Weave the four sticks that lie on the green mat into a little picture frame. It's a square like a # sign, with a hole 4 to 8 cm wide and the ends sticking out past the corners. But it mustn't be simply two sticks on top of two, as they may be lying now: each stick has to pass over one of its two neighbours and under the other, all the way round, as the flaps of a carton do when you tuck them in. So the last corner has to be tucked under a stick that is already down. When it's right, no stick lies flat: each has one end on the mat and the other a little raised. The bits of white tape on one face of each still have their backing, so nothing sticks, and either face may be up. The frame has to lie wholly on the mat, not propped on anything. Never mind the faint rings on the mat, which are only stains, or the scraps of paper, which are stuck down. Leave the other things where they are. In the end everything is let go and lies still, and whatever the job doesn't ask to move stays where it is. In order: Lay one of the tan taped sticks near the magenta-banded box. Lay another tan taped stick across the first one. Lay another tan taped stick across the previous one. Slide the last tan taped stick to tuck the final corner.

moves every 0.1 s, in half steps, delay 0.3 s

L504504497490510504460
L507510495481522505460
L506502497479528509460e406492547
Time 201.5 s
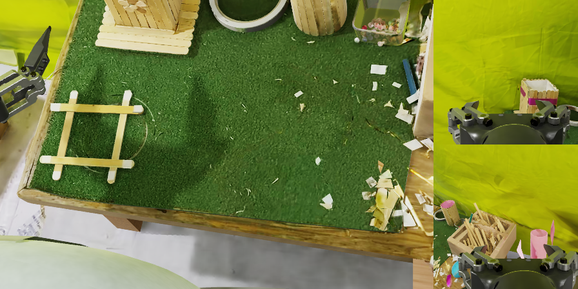C564 R578651325479561577596500527097e558614184 L412680372523525594597500476097e377662211

L506504497480528511460e400488557
L508504497482528511464
L506506497482526511476
L504510497482524513490
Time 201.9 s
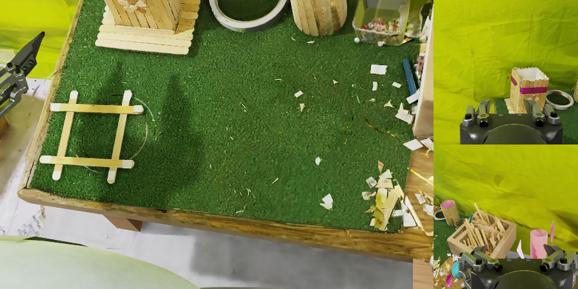C564 R578651325479561577596500527097e558614184 L414683370536539585592500461051e366661218

L504510497482526513500e396454583
L506512497482526515500e359406604
L499516496483526519500
L505520491481528519500
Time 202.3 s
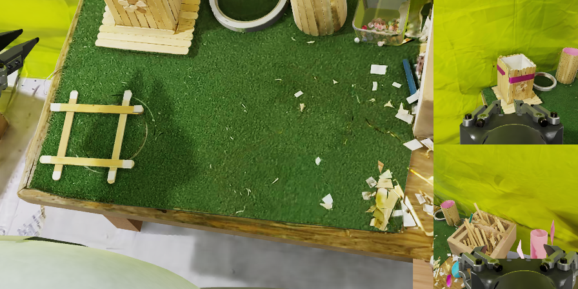C564 R578651325479561577596500527097e558614184 L416685368548553570583499444021e349656232

L505520493481528519500e414376623
L499520496485526521500
L499520496485526521500
L503520493485526521500e477402607
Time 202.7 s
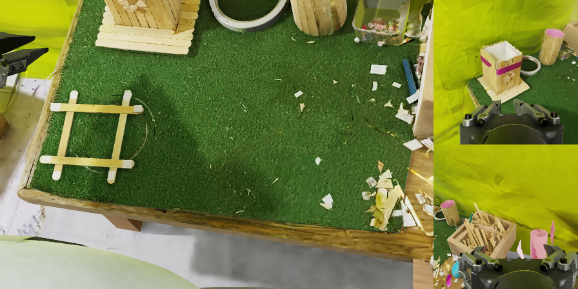C564 R578651325479561577596500527097e558614184 L418687367553567552570499429021e325636253

L496520499487526522500
L501524492487526522500
L499524492486528525500e513408607
L494526491485532531500e525394620
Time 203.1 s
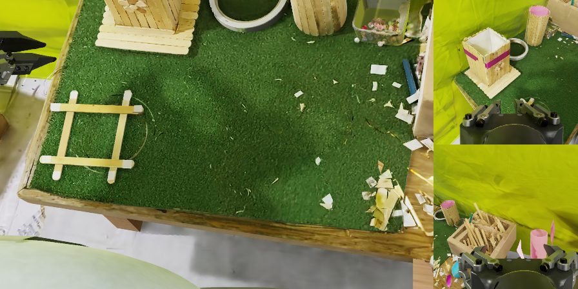C564 R578651325479561577596500527097e558614184 L419691365551578535556500417021e318617275

L491530493485536535500e540378633
L483532495486538541500e552370637
L473532498489538544500e566368633
L468530503493536544500e574376620
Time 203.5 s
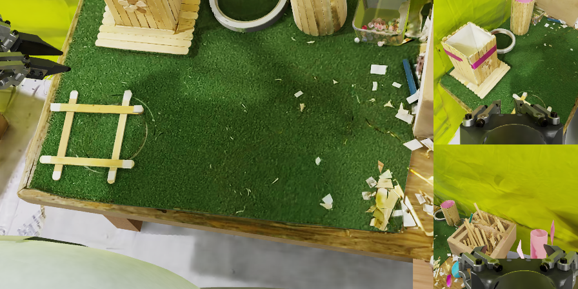C564 R578651325479561577596500527097e558614184 L423694364548585522543499410021e320605291

L474524504496532537500e574404596
L490522500497528529500
L499522496496526525500
L502520498498522523500
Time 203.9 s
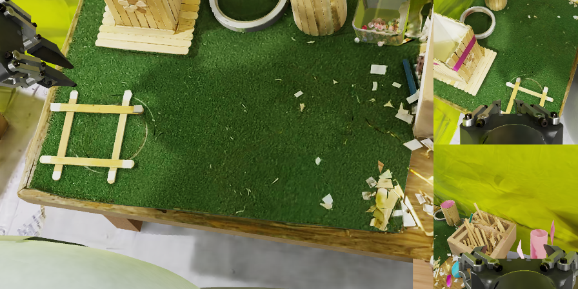C564 R578651325479561577596500527097e558614184 L422699362530595507520501402021e331587313

L502516500499520520500
L500514498501518516500
L500514500501516516500e567460536
L500514498501516516500e575456537
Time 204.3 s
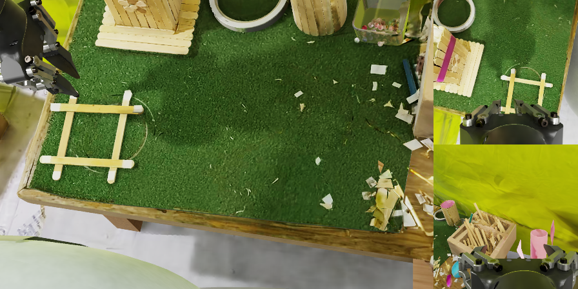C564 R578651325479561577596500527097e558614184 L423703361514599500502500400021e345577327

L501510504503518516500
L498510500502510510500
L500504500e530480509
Le521482505
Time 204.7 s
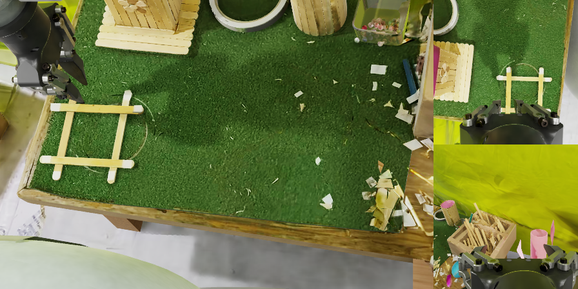C564 R578651325479561577596500527097e558614184 L423706360503600500489500401021e358570334

L499498504
hold
hold
hold
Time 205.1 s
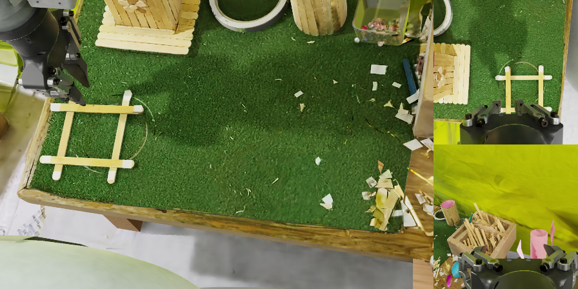C564 R578651325479561577596500527097e558614184 L423707360500600500486500401021e363567336

hold
L500506500
L502512498
L503514495e532484509
L503514493e542476509
L498512500
L498514498
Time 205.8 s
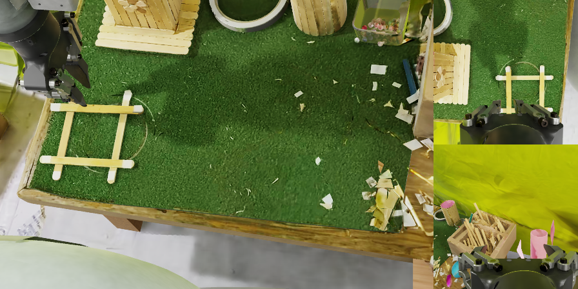C564 R578651325479561577596500527097e558614184 L423708360500600500487500401021e364568337

L502514498e536486508
L502514498e546478509
L495510505
L494510503
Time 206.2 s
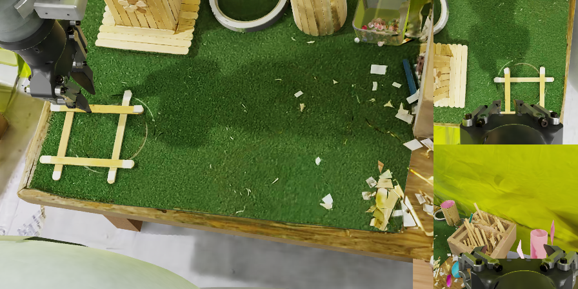C564 R578651325479561577596500527097e558614184 L424711359500600500487500401021e370565338

L500510500e535486505
L500510498e543482505
L497508505
L497508505
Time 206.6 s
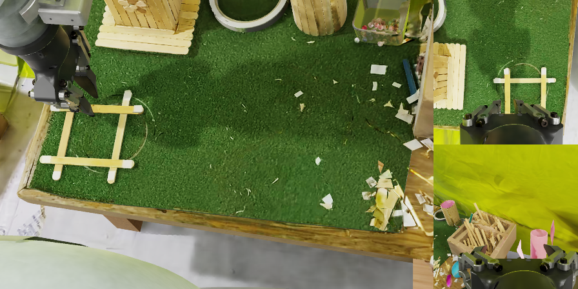C564 R578651325479561577596500527097e558614184 L424713359500600500487500401021e375563340

L500510500
L500512498e523498504
L500500500
hold
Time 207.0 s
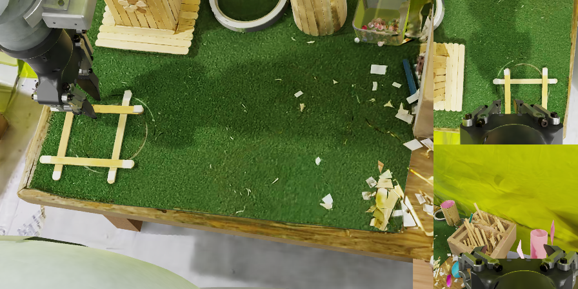C564 R578651325479561577596500527097e558614184 L424715359500600500487500401021e380561340

hold
L500498498
L500496498
L500496498
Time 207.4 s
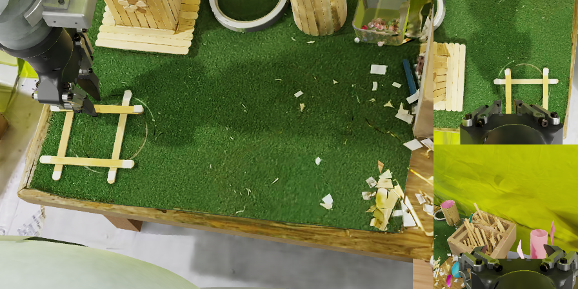C564 R578651325479561577596500527097e558614184 L424715360500600500487500401019e383560340

hold
Le490504500
Le490506500
hold
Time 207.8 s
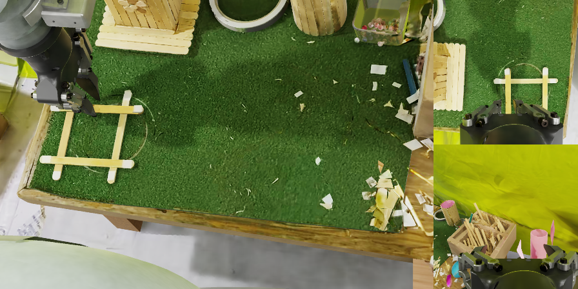C564 R578651325479561577596500527097e558614184 L424714360500600500486500401020e382560340

hold
hold
L500504498500498500493
L500508498500498500493
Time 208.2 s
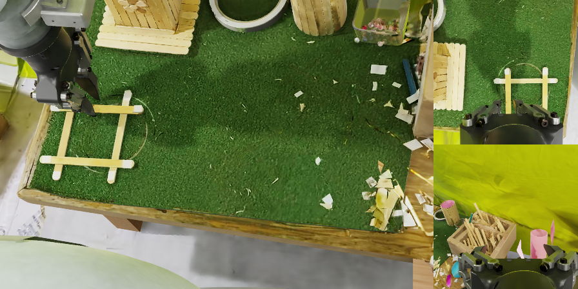C564 R578651325479561577596500527097e558614184 L424714360500600500486500401020e382560340

L500506498500500500487
L500502500500500500491e510498500
Le510496500
hold
hold
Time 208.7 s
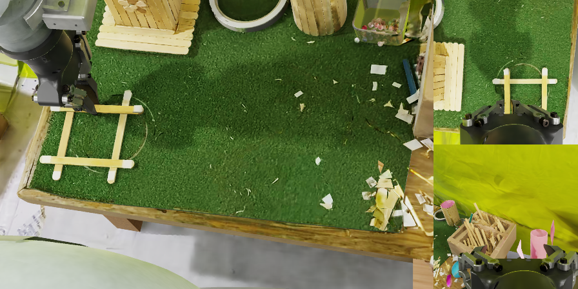C564 R578651325479561577596500527097e558614184 L424715359500600500487500401009e382561341

hold
L498492502
L498484502
L500472502
L500468500
L500478500
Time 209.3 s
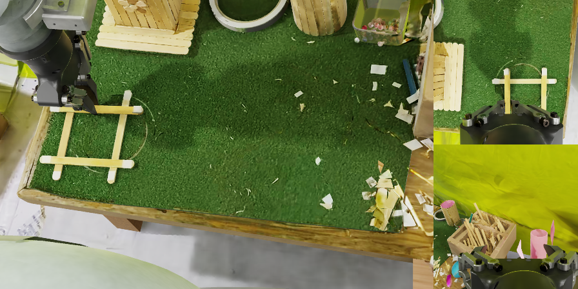C564 R578651325479561577596500527097e558614184 L424714359500600500487500401008e382560340

L502492500e510488496
Le510494500
hold
hold
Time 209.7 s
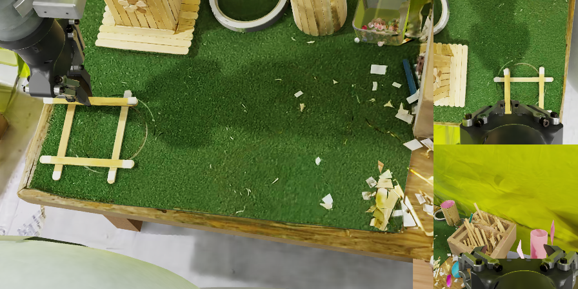C564 R578651325479561577596500527097e558614184 L424710359500600500487500401008e382556338

hold
L521486505500488500500
L542474508500476500500
L548482511502476500500
L536498510502476500500e532500507
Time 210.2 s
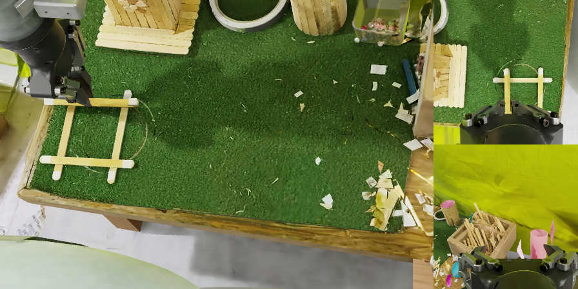C564 R578651325479561577596500527097e558614184 L424710359499600500489499401009e383556338

L531516503500472500500e536510512
L527522506500472500500
L521520505500478500500
L521516505500482500500e528510508
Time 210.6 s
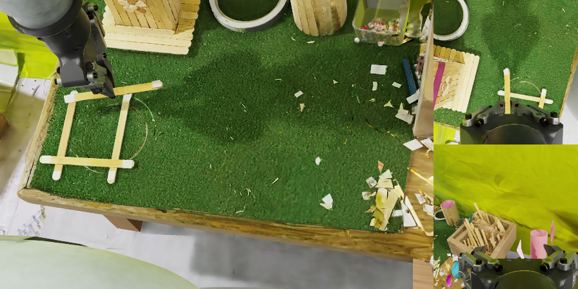C564 R578651325479561577596500527097e558614184 L432707360500600500508500400009e387556339

L521512503500482500500e533504507
L515510504500486500500
L511510504500488500500
L512510502500488500500
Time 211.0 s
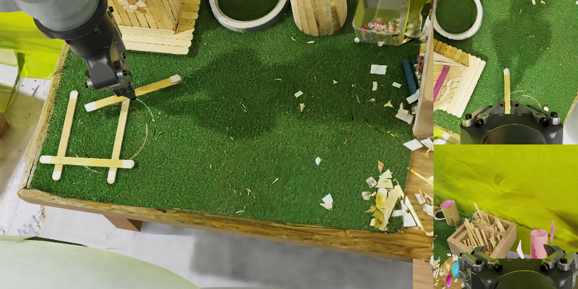C564 R578651325479561577596500527097e558614184 L437711361500600500525500403009e391559341

L514506502500490500500
L508508501e519502503
L504510501e519502503
L500508500500500500513
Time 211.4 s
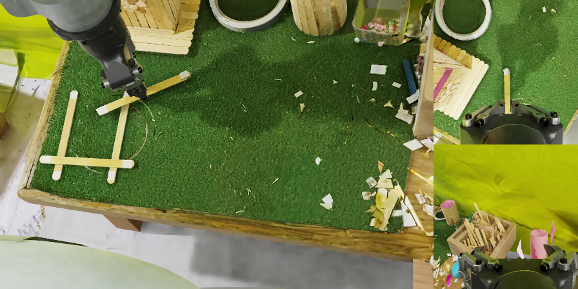C564 R578651325479561577596500527097e558614184 L439713361500600500534500406009e394560342

L500504500500500500513
L502502498500500500510
hold
hold
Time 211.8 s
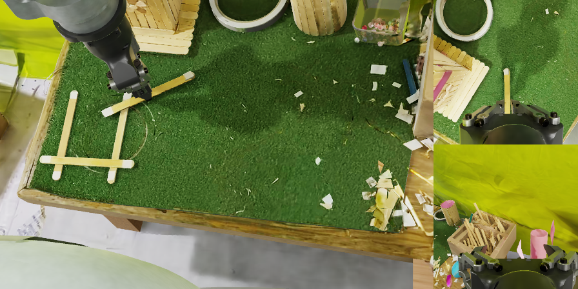C564 R578651325479561577596500527097e558614184 L439714362500600500535500406014e396561343

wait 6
L498490498
L495480497
L474460476500512500500
L454448453500522500500
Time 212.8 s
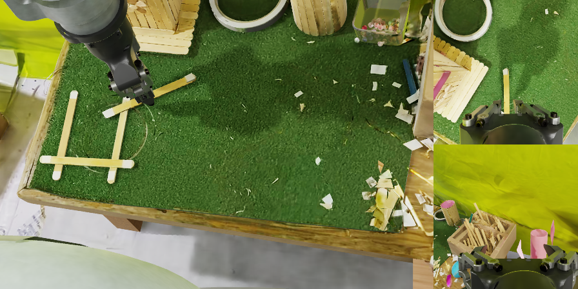C564 R578651325479561577596500527097e558614184 L440714361500600500535500406020e395560342

L456464450498522500500
L469486460498522500500
L470504466498526500500
L468512465500528500500
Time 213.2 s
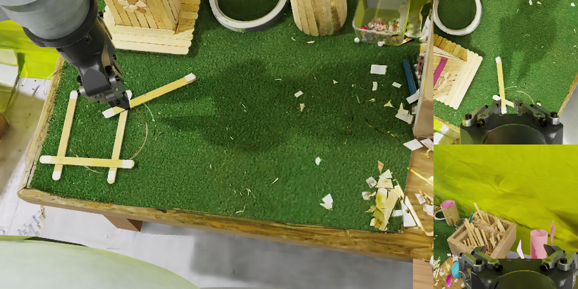C564 R578651325479561577596500527097e558614184 L434707356499600501525501403020e391553339

L471514468498522500500
L476510474498518500500
L481508483500516500500
L483506482500512500500
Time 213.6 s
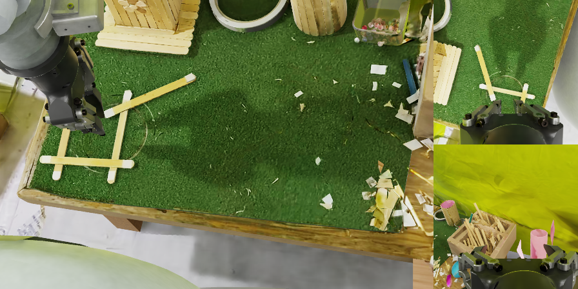C564 R578651325479561577596500527097e558614184 L428707349500600500506500400020e389551337

L486504486500510500500
L488504490500510500500
L491504491500508500500e482506501
L491504491500508500500e480508501
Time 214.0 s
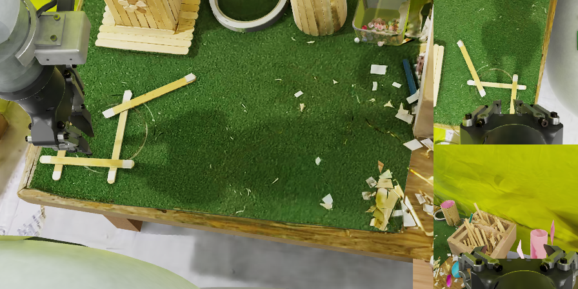C564 R578651325479561577596500527097e558614184 L425709345500600500496500400020e388551337

L492504489500506500500
L492502491500506500500
L495502495
hold
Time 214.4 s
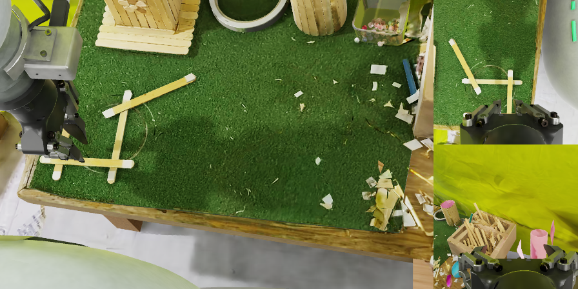C564 R578651325479561577596500527097e558614184 L423710344499600501489500401020e386551337

hold
hold
L498504500
L498510500
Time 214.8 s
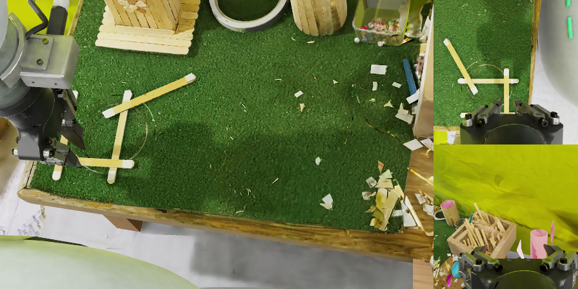C564 R578651325479561577596500527097e558614184 L422711343499600500487500401020e386552337

L498516500
L500520502
L501516504
L500510502e491514506
L499506504500500500493e488512504
L501506504500500500493
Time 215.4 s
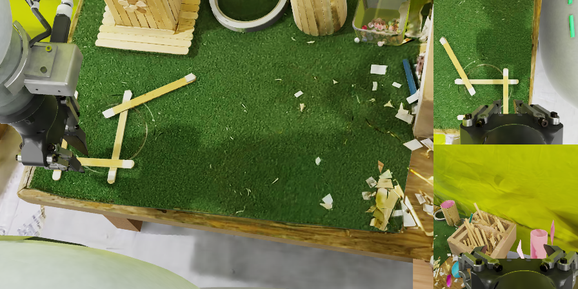C564 R578651325479561577596500527097e558614184 L422714342500600500487500401020e386554338

L501504504500500500487
L500502500500500500491
L502502498500500500495
hold
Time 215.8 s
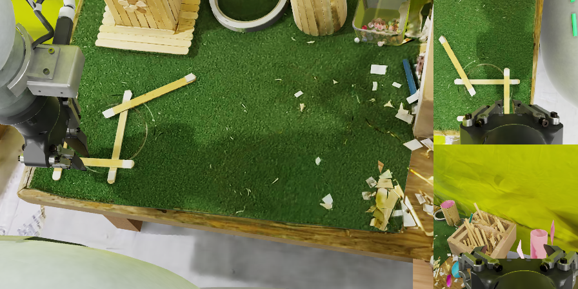C564 R578651325479561577596500527097e558614184 L422715343500600501487500401013e385556339

hold
hold
L500492498
L500484498
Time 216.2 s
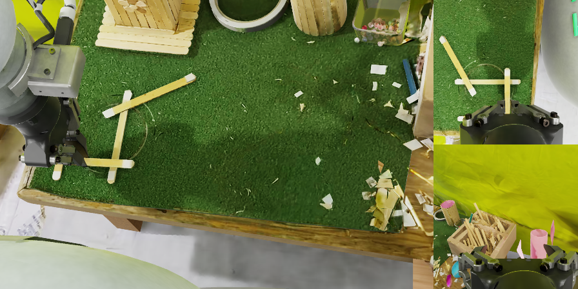C564 R578651325479561577596500527097e558614184 L422715343500600501487501401008e385556339

L500474500
L500468500
L500478500
L502492500
hold
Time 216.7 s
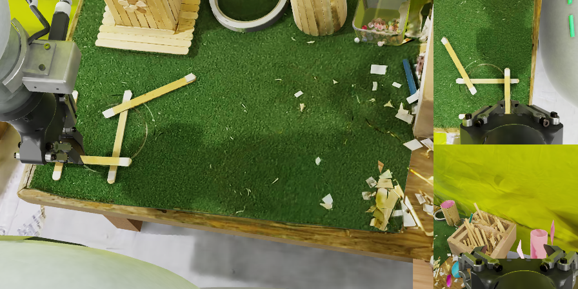C564 R578651325479561577596500527097e558614184 L421712343499600501487500401008e384554338

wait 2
L533472517498516500500
L568448532498532500500
L570454544504538497500
L546476531504536499500e510496498
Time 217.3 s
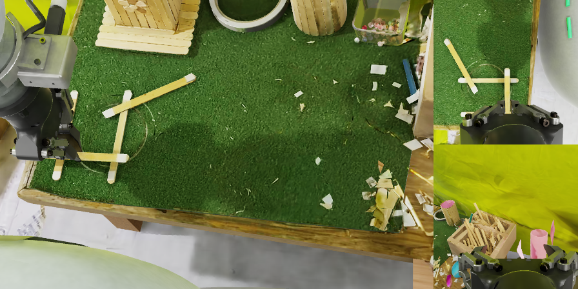C564 R578651325479561577596500527097e558614184 L422709342499600499485499401008e385551336

L532498521502536500500e498518511
L537510518500536498500
L533516515500538500500
L531518517502538500500e503536522
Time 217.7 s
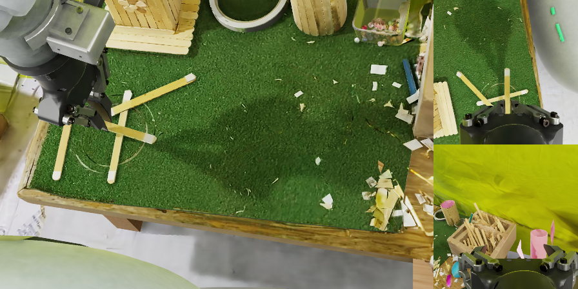C564 R578651325479561577596500527097e558614184 L433702348499600500460500408008e392547335

L531522517500538500500e488546524
L533522515498536498500
L535520519500538500500
L529520518502536500500e501540518
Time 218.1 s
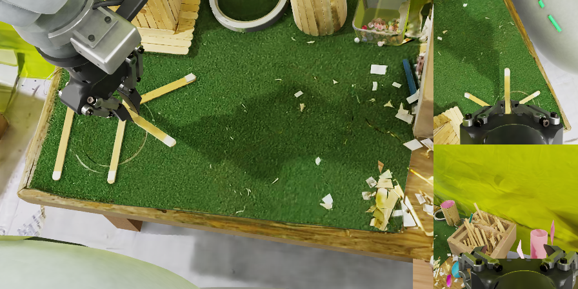C564 R578651325479561577596500527097e558614184 L439706351499600501436500423008e394552338

L518514511500520500500e472542517
L517510507500516498500
L522508513502522500500
L520510511500520500500e492532511
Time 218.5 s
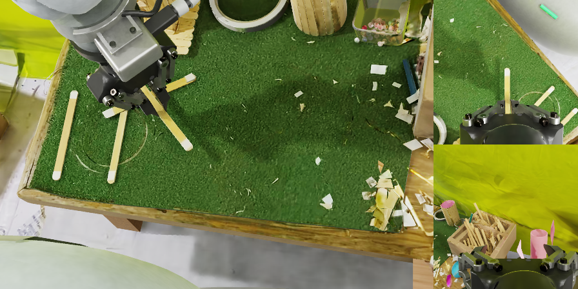C564 R578651325479561577596500527097e558614184 L445710353499600500418500442008e396559342

L511508508500514500500e474538512
L511508506500510498500
L513508506500514500500
L511510506500514500500e491528508
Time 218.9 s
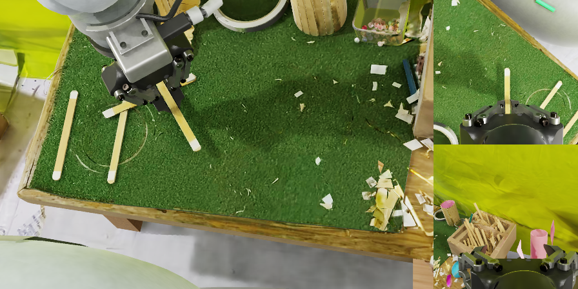C564 R578651325479561577596500527097e558614184 L448712355499600501411500454008e394564344

L505506505500508500500e477532508
L504506501
L505506503
L500506502500500500513
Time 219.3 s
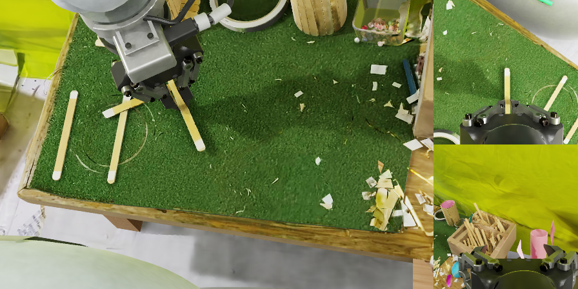C564 R578651325479561577596500527097e558614184 L450713356500600501407500462008e392568345

L500502502500500500513e488514502
L500502502500500500510e488512502
hold
hold
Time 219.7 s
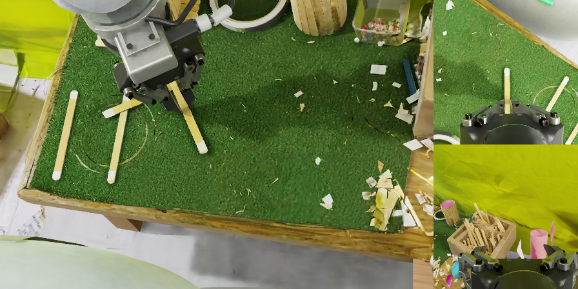C564 R578651325479561577596500527097e558614184 L450714356500600500407500462013e391571346

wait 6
L498490500
L496478501
L457454497500510500500
L421436490500518500500e409454464
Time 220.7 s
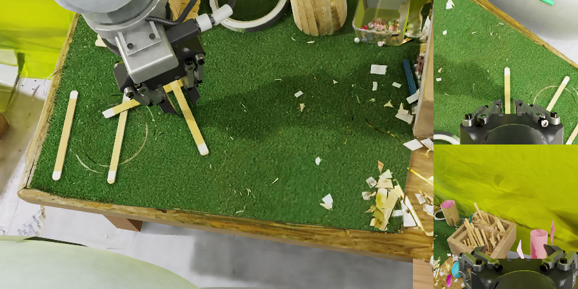C564 R578651325479561577596500527097e558614184 L450714356500600500407500462019e388572346

L421450488500516502500e413466465
L449472484500516500500
L451496488500522500500
L444510491498524500500
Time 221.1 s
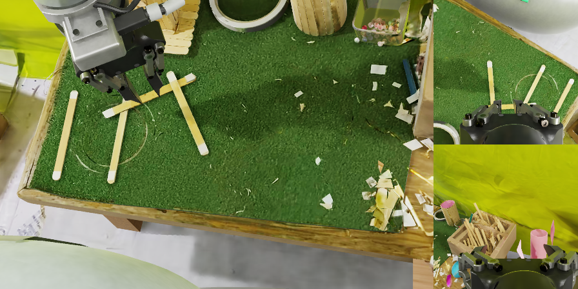C564 R578651325479561577596500527097e558614184 L441705356500600501405500469019e379566342

L439522487498526500500
L444522491500526500500
L451522488498522500500
L470512493498514500500e476510492
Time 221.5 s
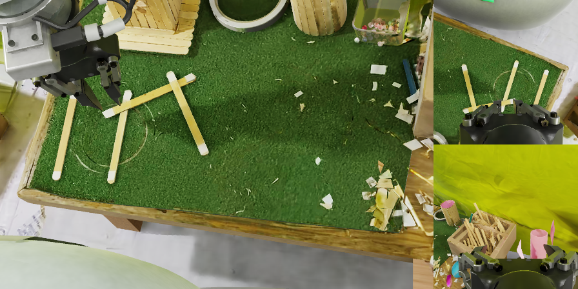C564 R578651325479561577596500527097e558614184 L430705355500600501401500486019e370563338

L475508494500510500500e476510492
L477510494500512500500
L476510492498510500500
L481508495498508500500
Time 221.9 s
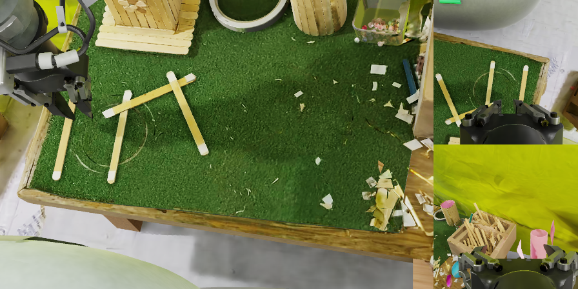C564 R578651325479561577596500527097e558614184 L422708354500600501400500500019e365564336

L483506495500508500500
L485504496500506500500
L485504494498506500500
L485504496500506500500
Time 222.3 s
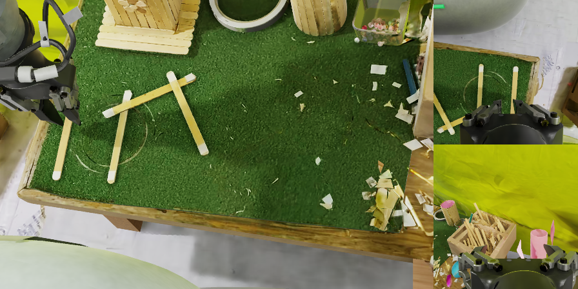C564 R578651325479561577596500527097e558614184 L418710353500600501400500507019e363565335

L488504500500504500500
L493502497
hold
hold
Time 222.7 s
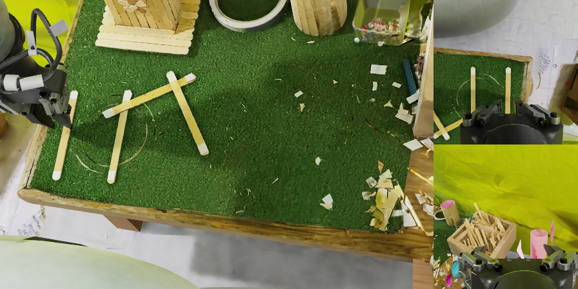C564 R578651325479561577596500527097e558614184 L415711353500600501401500512019e361565334

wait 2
L500506500
L502512502500502500500
L502516502
L500514500
L500512500
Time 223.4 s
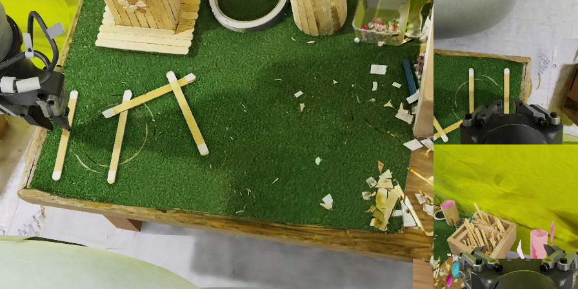C564 R578651325479561577596500527097e558614184 L415712352500600500401500512019e361565334

L500510500
L500508500500500500493
L500508500500500500493
L500504500500500500488
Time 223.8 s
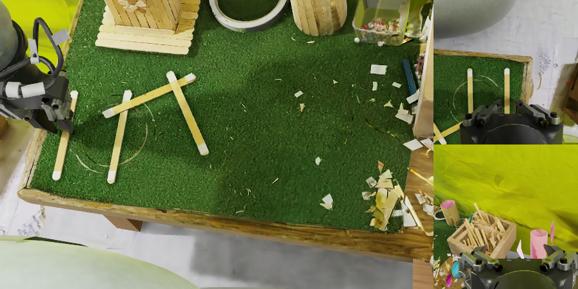C564 R578651325479561577596500527097e558614184 L415714352500600500401500513019e362567335

L500502500500500500491
L500502500500500500495
hold
hold
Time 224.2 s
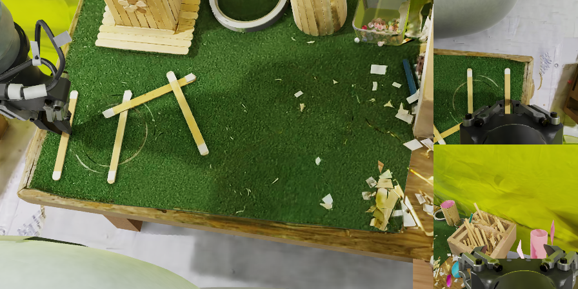C564 R578651325479561577596500527097e558614184 L415715353500600500401500513009e362568336

hold
L500494500
L500486500
L500476500
L500470498
L500480498
L500492498
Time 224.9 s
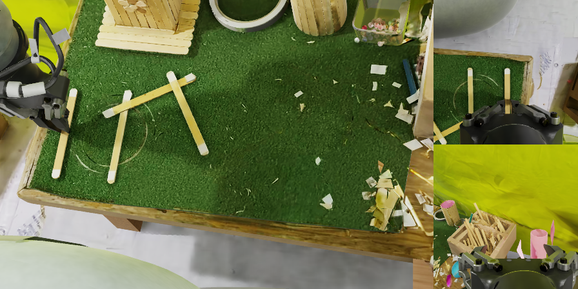C564 R578651325479561577596500527097e558614184 L415714353500600500401500513008e362567335

hold
hold
hold
hold
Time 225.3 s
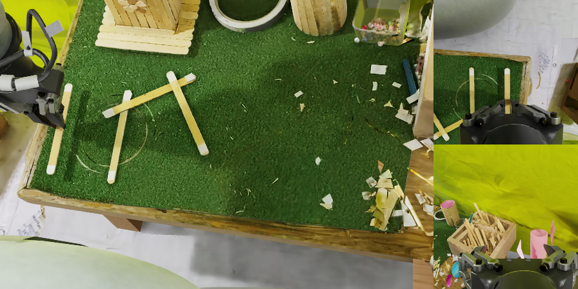C564 R578651325479561577596500527097e558614184 L415711353500600500401500513008e361564334

hold
L537474492500516500500
L572450484500532500500
L575454486502540498500
L547476488500538500500
L537496490500538500500
L539508494500538500500e525514516
L535518490498538500500e525520518
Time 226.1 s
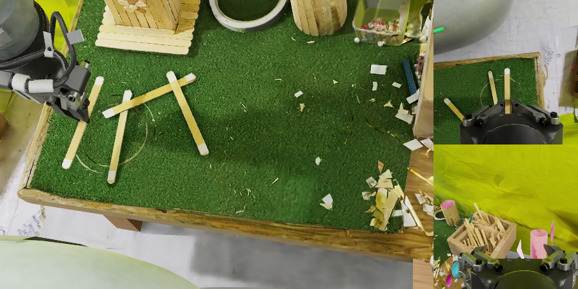C564 R578651325479561577596500527097e558614184 L425703350500600500406500534008e367560335

L535520492500538498500
L533520493500538498500
L533522491500538500500
L533522493500538500500e549504516
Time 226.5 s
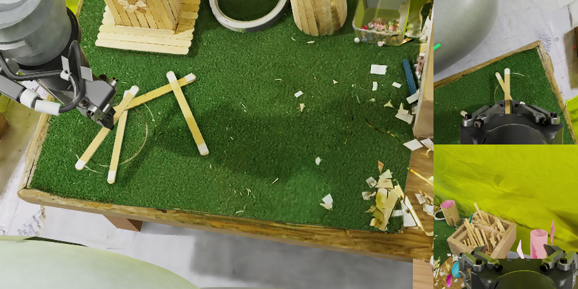C564 R578651325479561577596500527097e558614184 L432705349500600500419500559008e373562338

L533520491498538500500e553502514
L516512497500522500500
L516510497500518500500
L519512495500524500500e533500507
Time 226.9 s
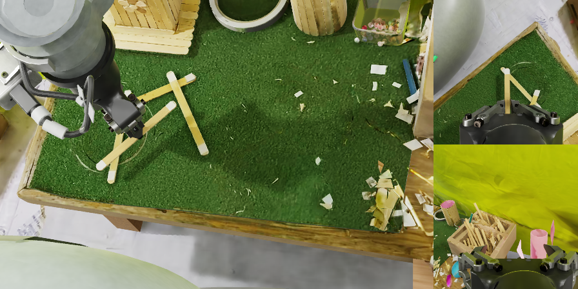C564 R578651325479561577596500527097e558614184 L439709347501600500439500579008e380564341

L523512492498524500500e539498506
L512508498500512500500
L509506503500510500500
L510510498500514500500
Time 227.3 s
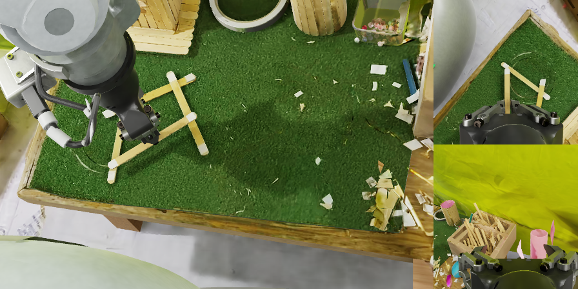C564 R578651325479561577596500527097e558614184 L443711346501600500453500588008e386564343

L512512496500516500500
L512508496500512500500e525498502
L508508497e520498501
L500510502
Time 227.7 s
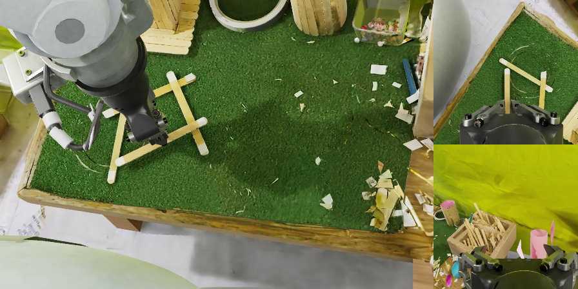C564 R578651325479561577596500527097e558614184 L445712346500600501462500592008e389565344

L498508502500500500513
L500504500498500500513
L502502500500500500510
hold
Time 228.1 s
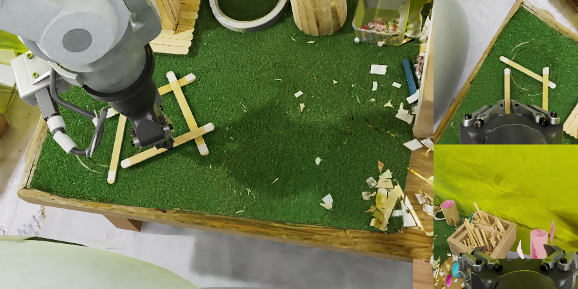C564 R578651325479561577596500527097e558614184 L446714345500600500465500594009e392565344

hold
hold
hold
hold
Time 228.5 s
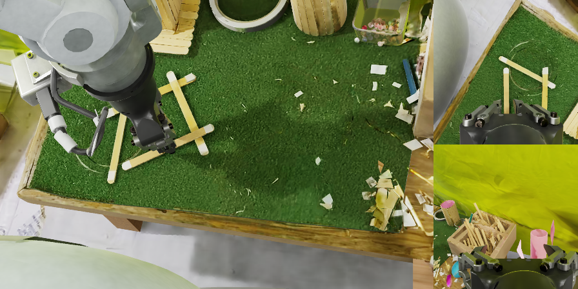C564 R578651325479561577596500527097e558614184 L446714346500600501465500594019e392565344

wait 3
L496490501500498500500
L494480503500496500500
L485474508500480500500
L477476510500466500500
L477484510500462500500
L479490509500462500500
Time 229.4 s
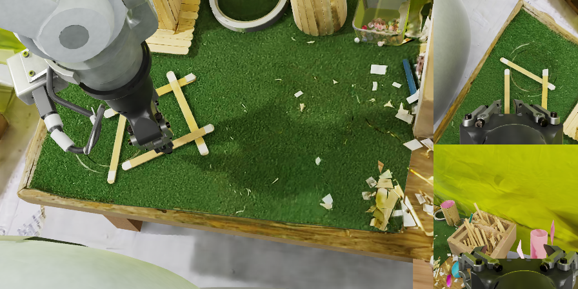C564 R578651325479561577596500527097e558614184 L445712345500600500461500592019e391564343

L479496509502462500500
L479498509502462500500
L479500505500464500500
L481500509500462502500
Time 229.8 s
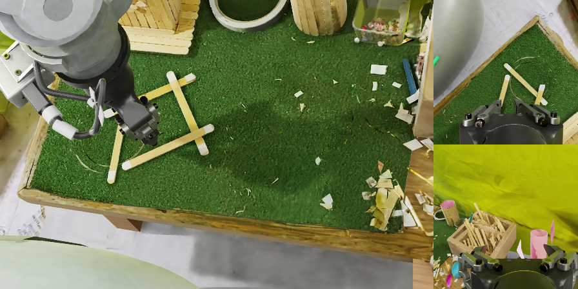C564 R578651325479561577596500527097e558614184 L441709347501600500438501578019e386562342

L479502509500462502500
L482502511502462500500e463518498
L479504509502462500500e459520496
L485504505500466500500
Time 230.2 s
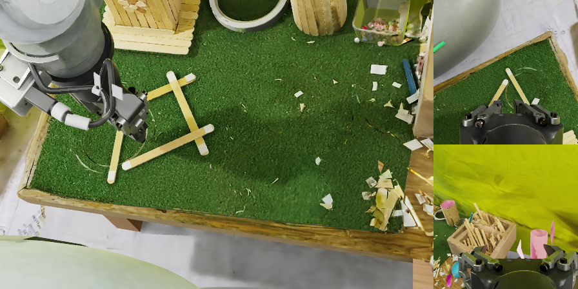C564 R578651325479561577596500527097e558614184 L437709347500600500419500558019e382562341

L490502504500478500500
L491502506500480500500
L489502506500474500500
L487502506500476500500
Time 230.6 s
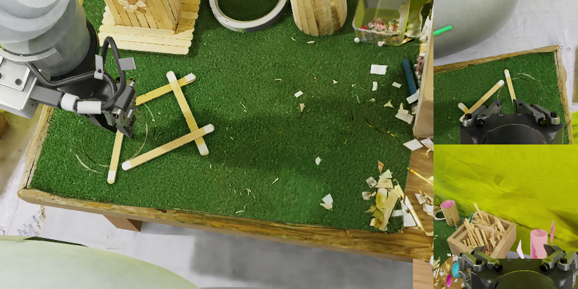C564 R578651325479561577596500527097e558614184 L434710349500600500407500536019e377564341

L489502506500480500500
L489504506500480500500
L493502505502488500500
L497500505
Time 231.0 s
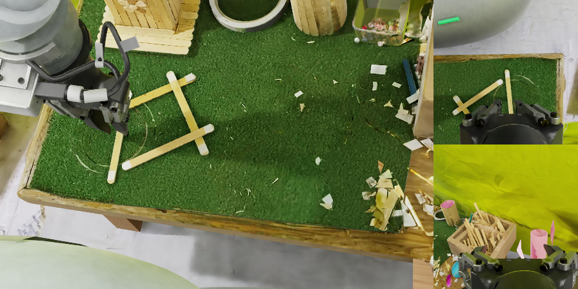C564 R578651325479561577596500527097e558614184 L432711349500600500402500521019e375565340

hold
hold
hold
L498506502
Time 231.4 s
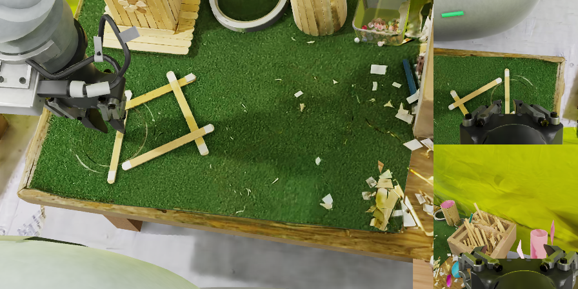C564 R578651325479561577596500527097e558614184 L431711350500600501401500514019e373566340

L500512502500498500500
L500516500
L500516502
L500512502
L500510502
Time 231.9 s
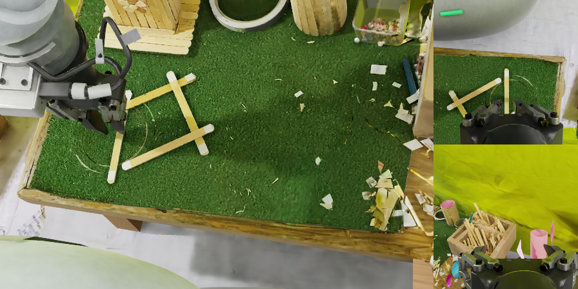C564 R578651325479561577596500527097e558614184 L431712350500600501401500513019e374567341

L502508502500500500493
L502506502500500500493
L500504502500500500488
L498502502500500500491
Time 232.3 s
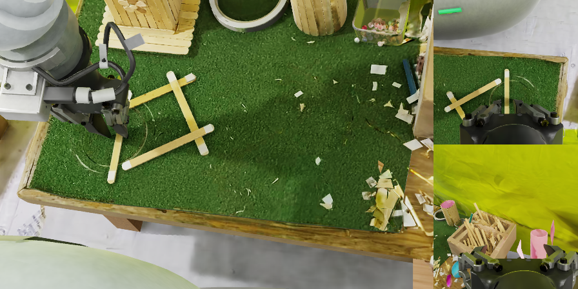C564 R578651325479561577596500527097e558614184 L431715350500600501401500513019e374569341

L498502500500500500495
hold
hold
hold
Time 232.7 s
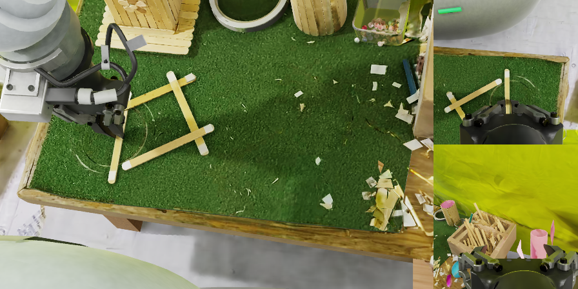C564 R578651325479561577596500527097e558614184 L431715350500600501401500513007e374569342

L500492500
L500484500
L500486500
L502494500
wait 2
L506498499500486500500
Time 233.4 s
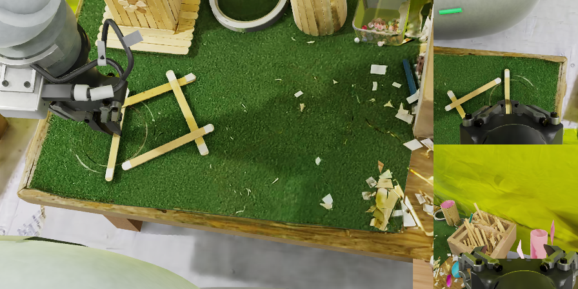C564 R578651325479561577596500527097e558614184 L431714350500600501401500513007e374568341

L510498498500472500500
L512500500500468500500
L512500500500466500500
L512498502500466500500
L511498502500466500500
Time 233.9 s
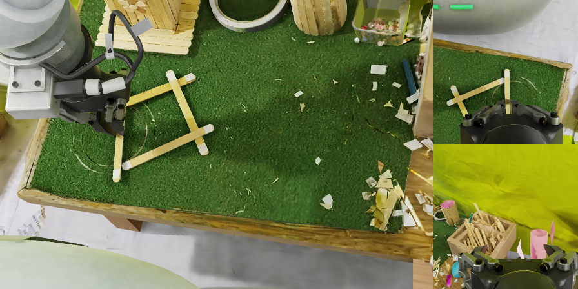C564 R578651325479561577596500527097e558614184 L432713350500600500400500500007e374569341

L511500504500466500500
L511504504500468500500e486526502
L507504503500482500500e488522502
L504504501
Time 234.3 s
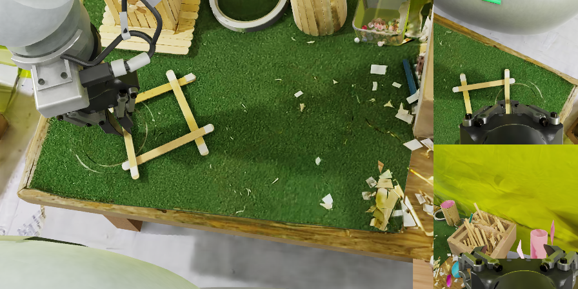C564 R578651325479561577596500527097e558614184 L434713350500600500403500475007e373571342

L502500502500498500514
L500500502500500500514
L502500500500500500511
hold
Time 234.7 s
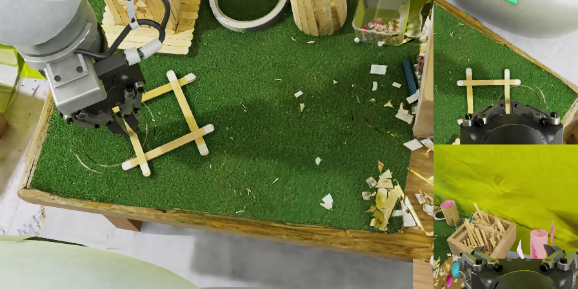C564 R578651325479561577596500527097e558614184 L435714350500600500407500464008e372574342

hold
hold
hold
hold
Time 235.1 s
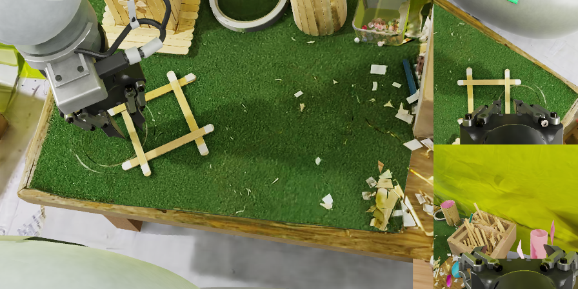C564 R578651325479561577596500527097e558614184 L435714350500600500407500464020e371574342

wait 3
L500486500
L500474500
L485442510502500498520
L468418517502500498520
L452408528502500500514
L444412527
L464448518e452484465
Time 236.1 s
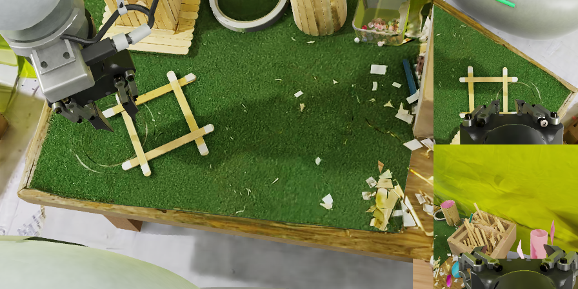C564 R578651325479561577596500527097e558614184 L433706351500600500407500464030e368570339

L489484506e478504489
L501502496
hold
hold
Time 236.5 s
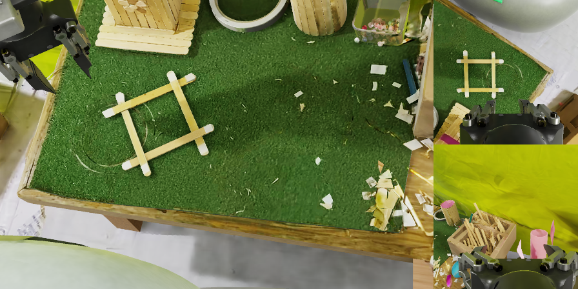C564 R578651325479561577596500527097e558614184 L425693356500600501407500464039e358562331

hold
hold
hold
hold
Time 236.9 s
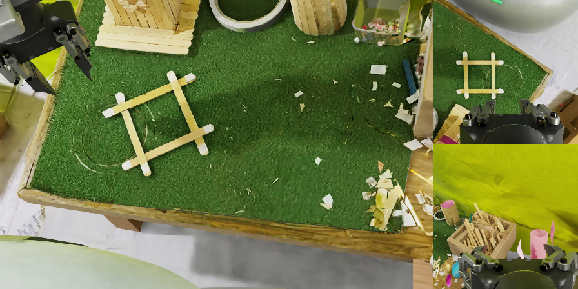C564 R578651325479561577596500527097e558614184 L425693356500600501407500464039e357563331

hold
hold
hold
hold
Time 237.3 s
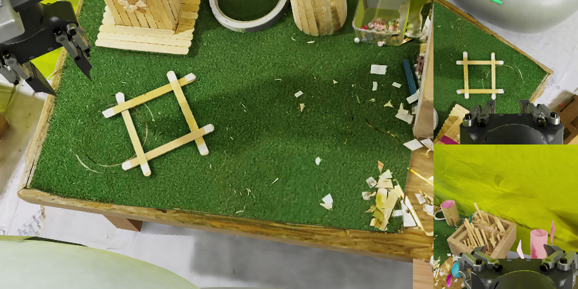C564 R578651325479561577596500527097e558614184 L425693356500600501407500464039e357563331

hold
hold
hold
hold
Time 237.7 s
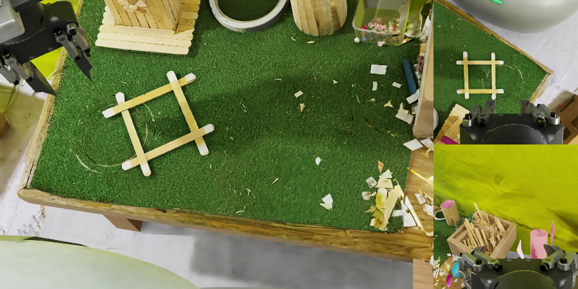C564 R578651325479561577596500527097e558614184 L425693356500600501407500464039e357563331

done
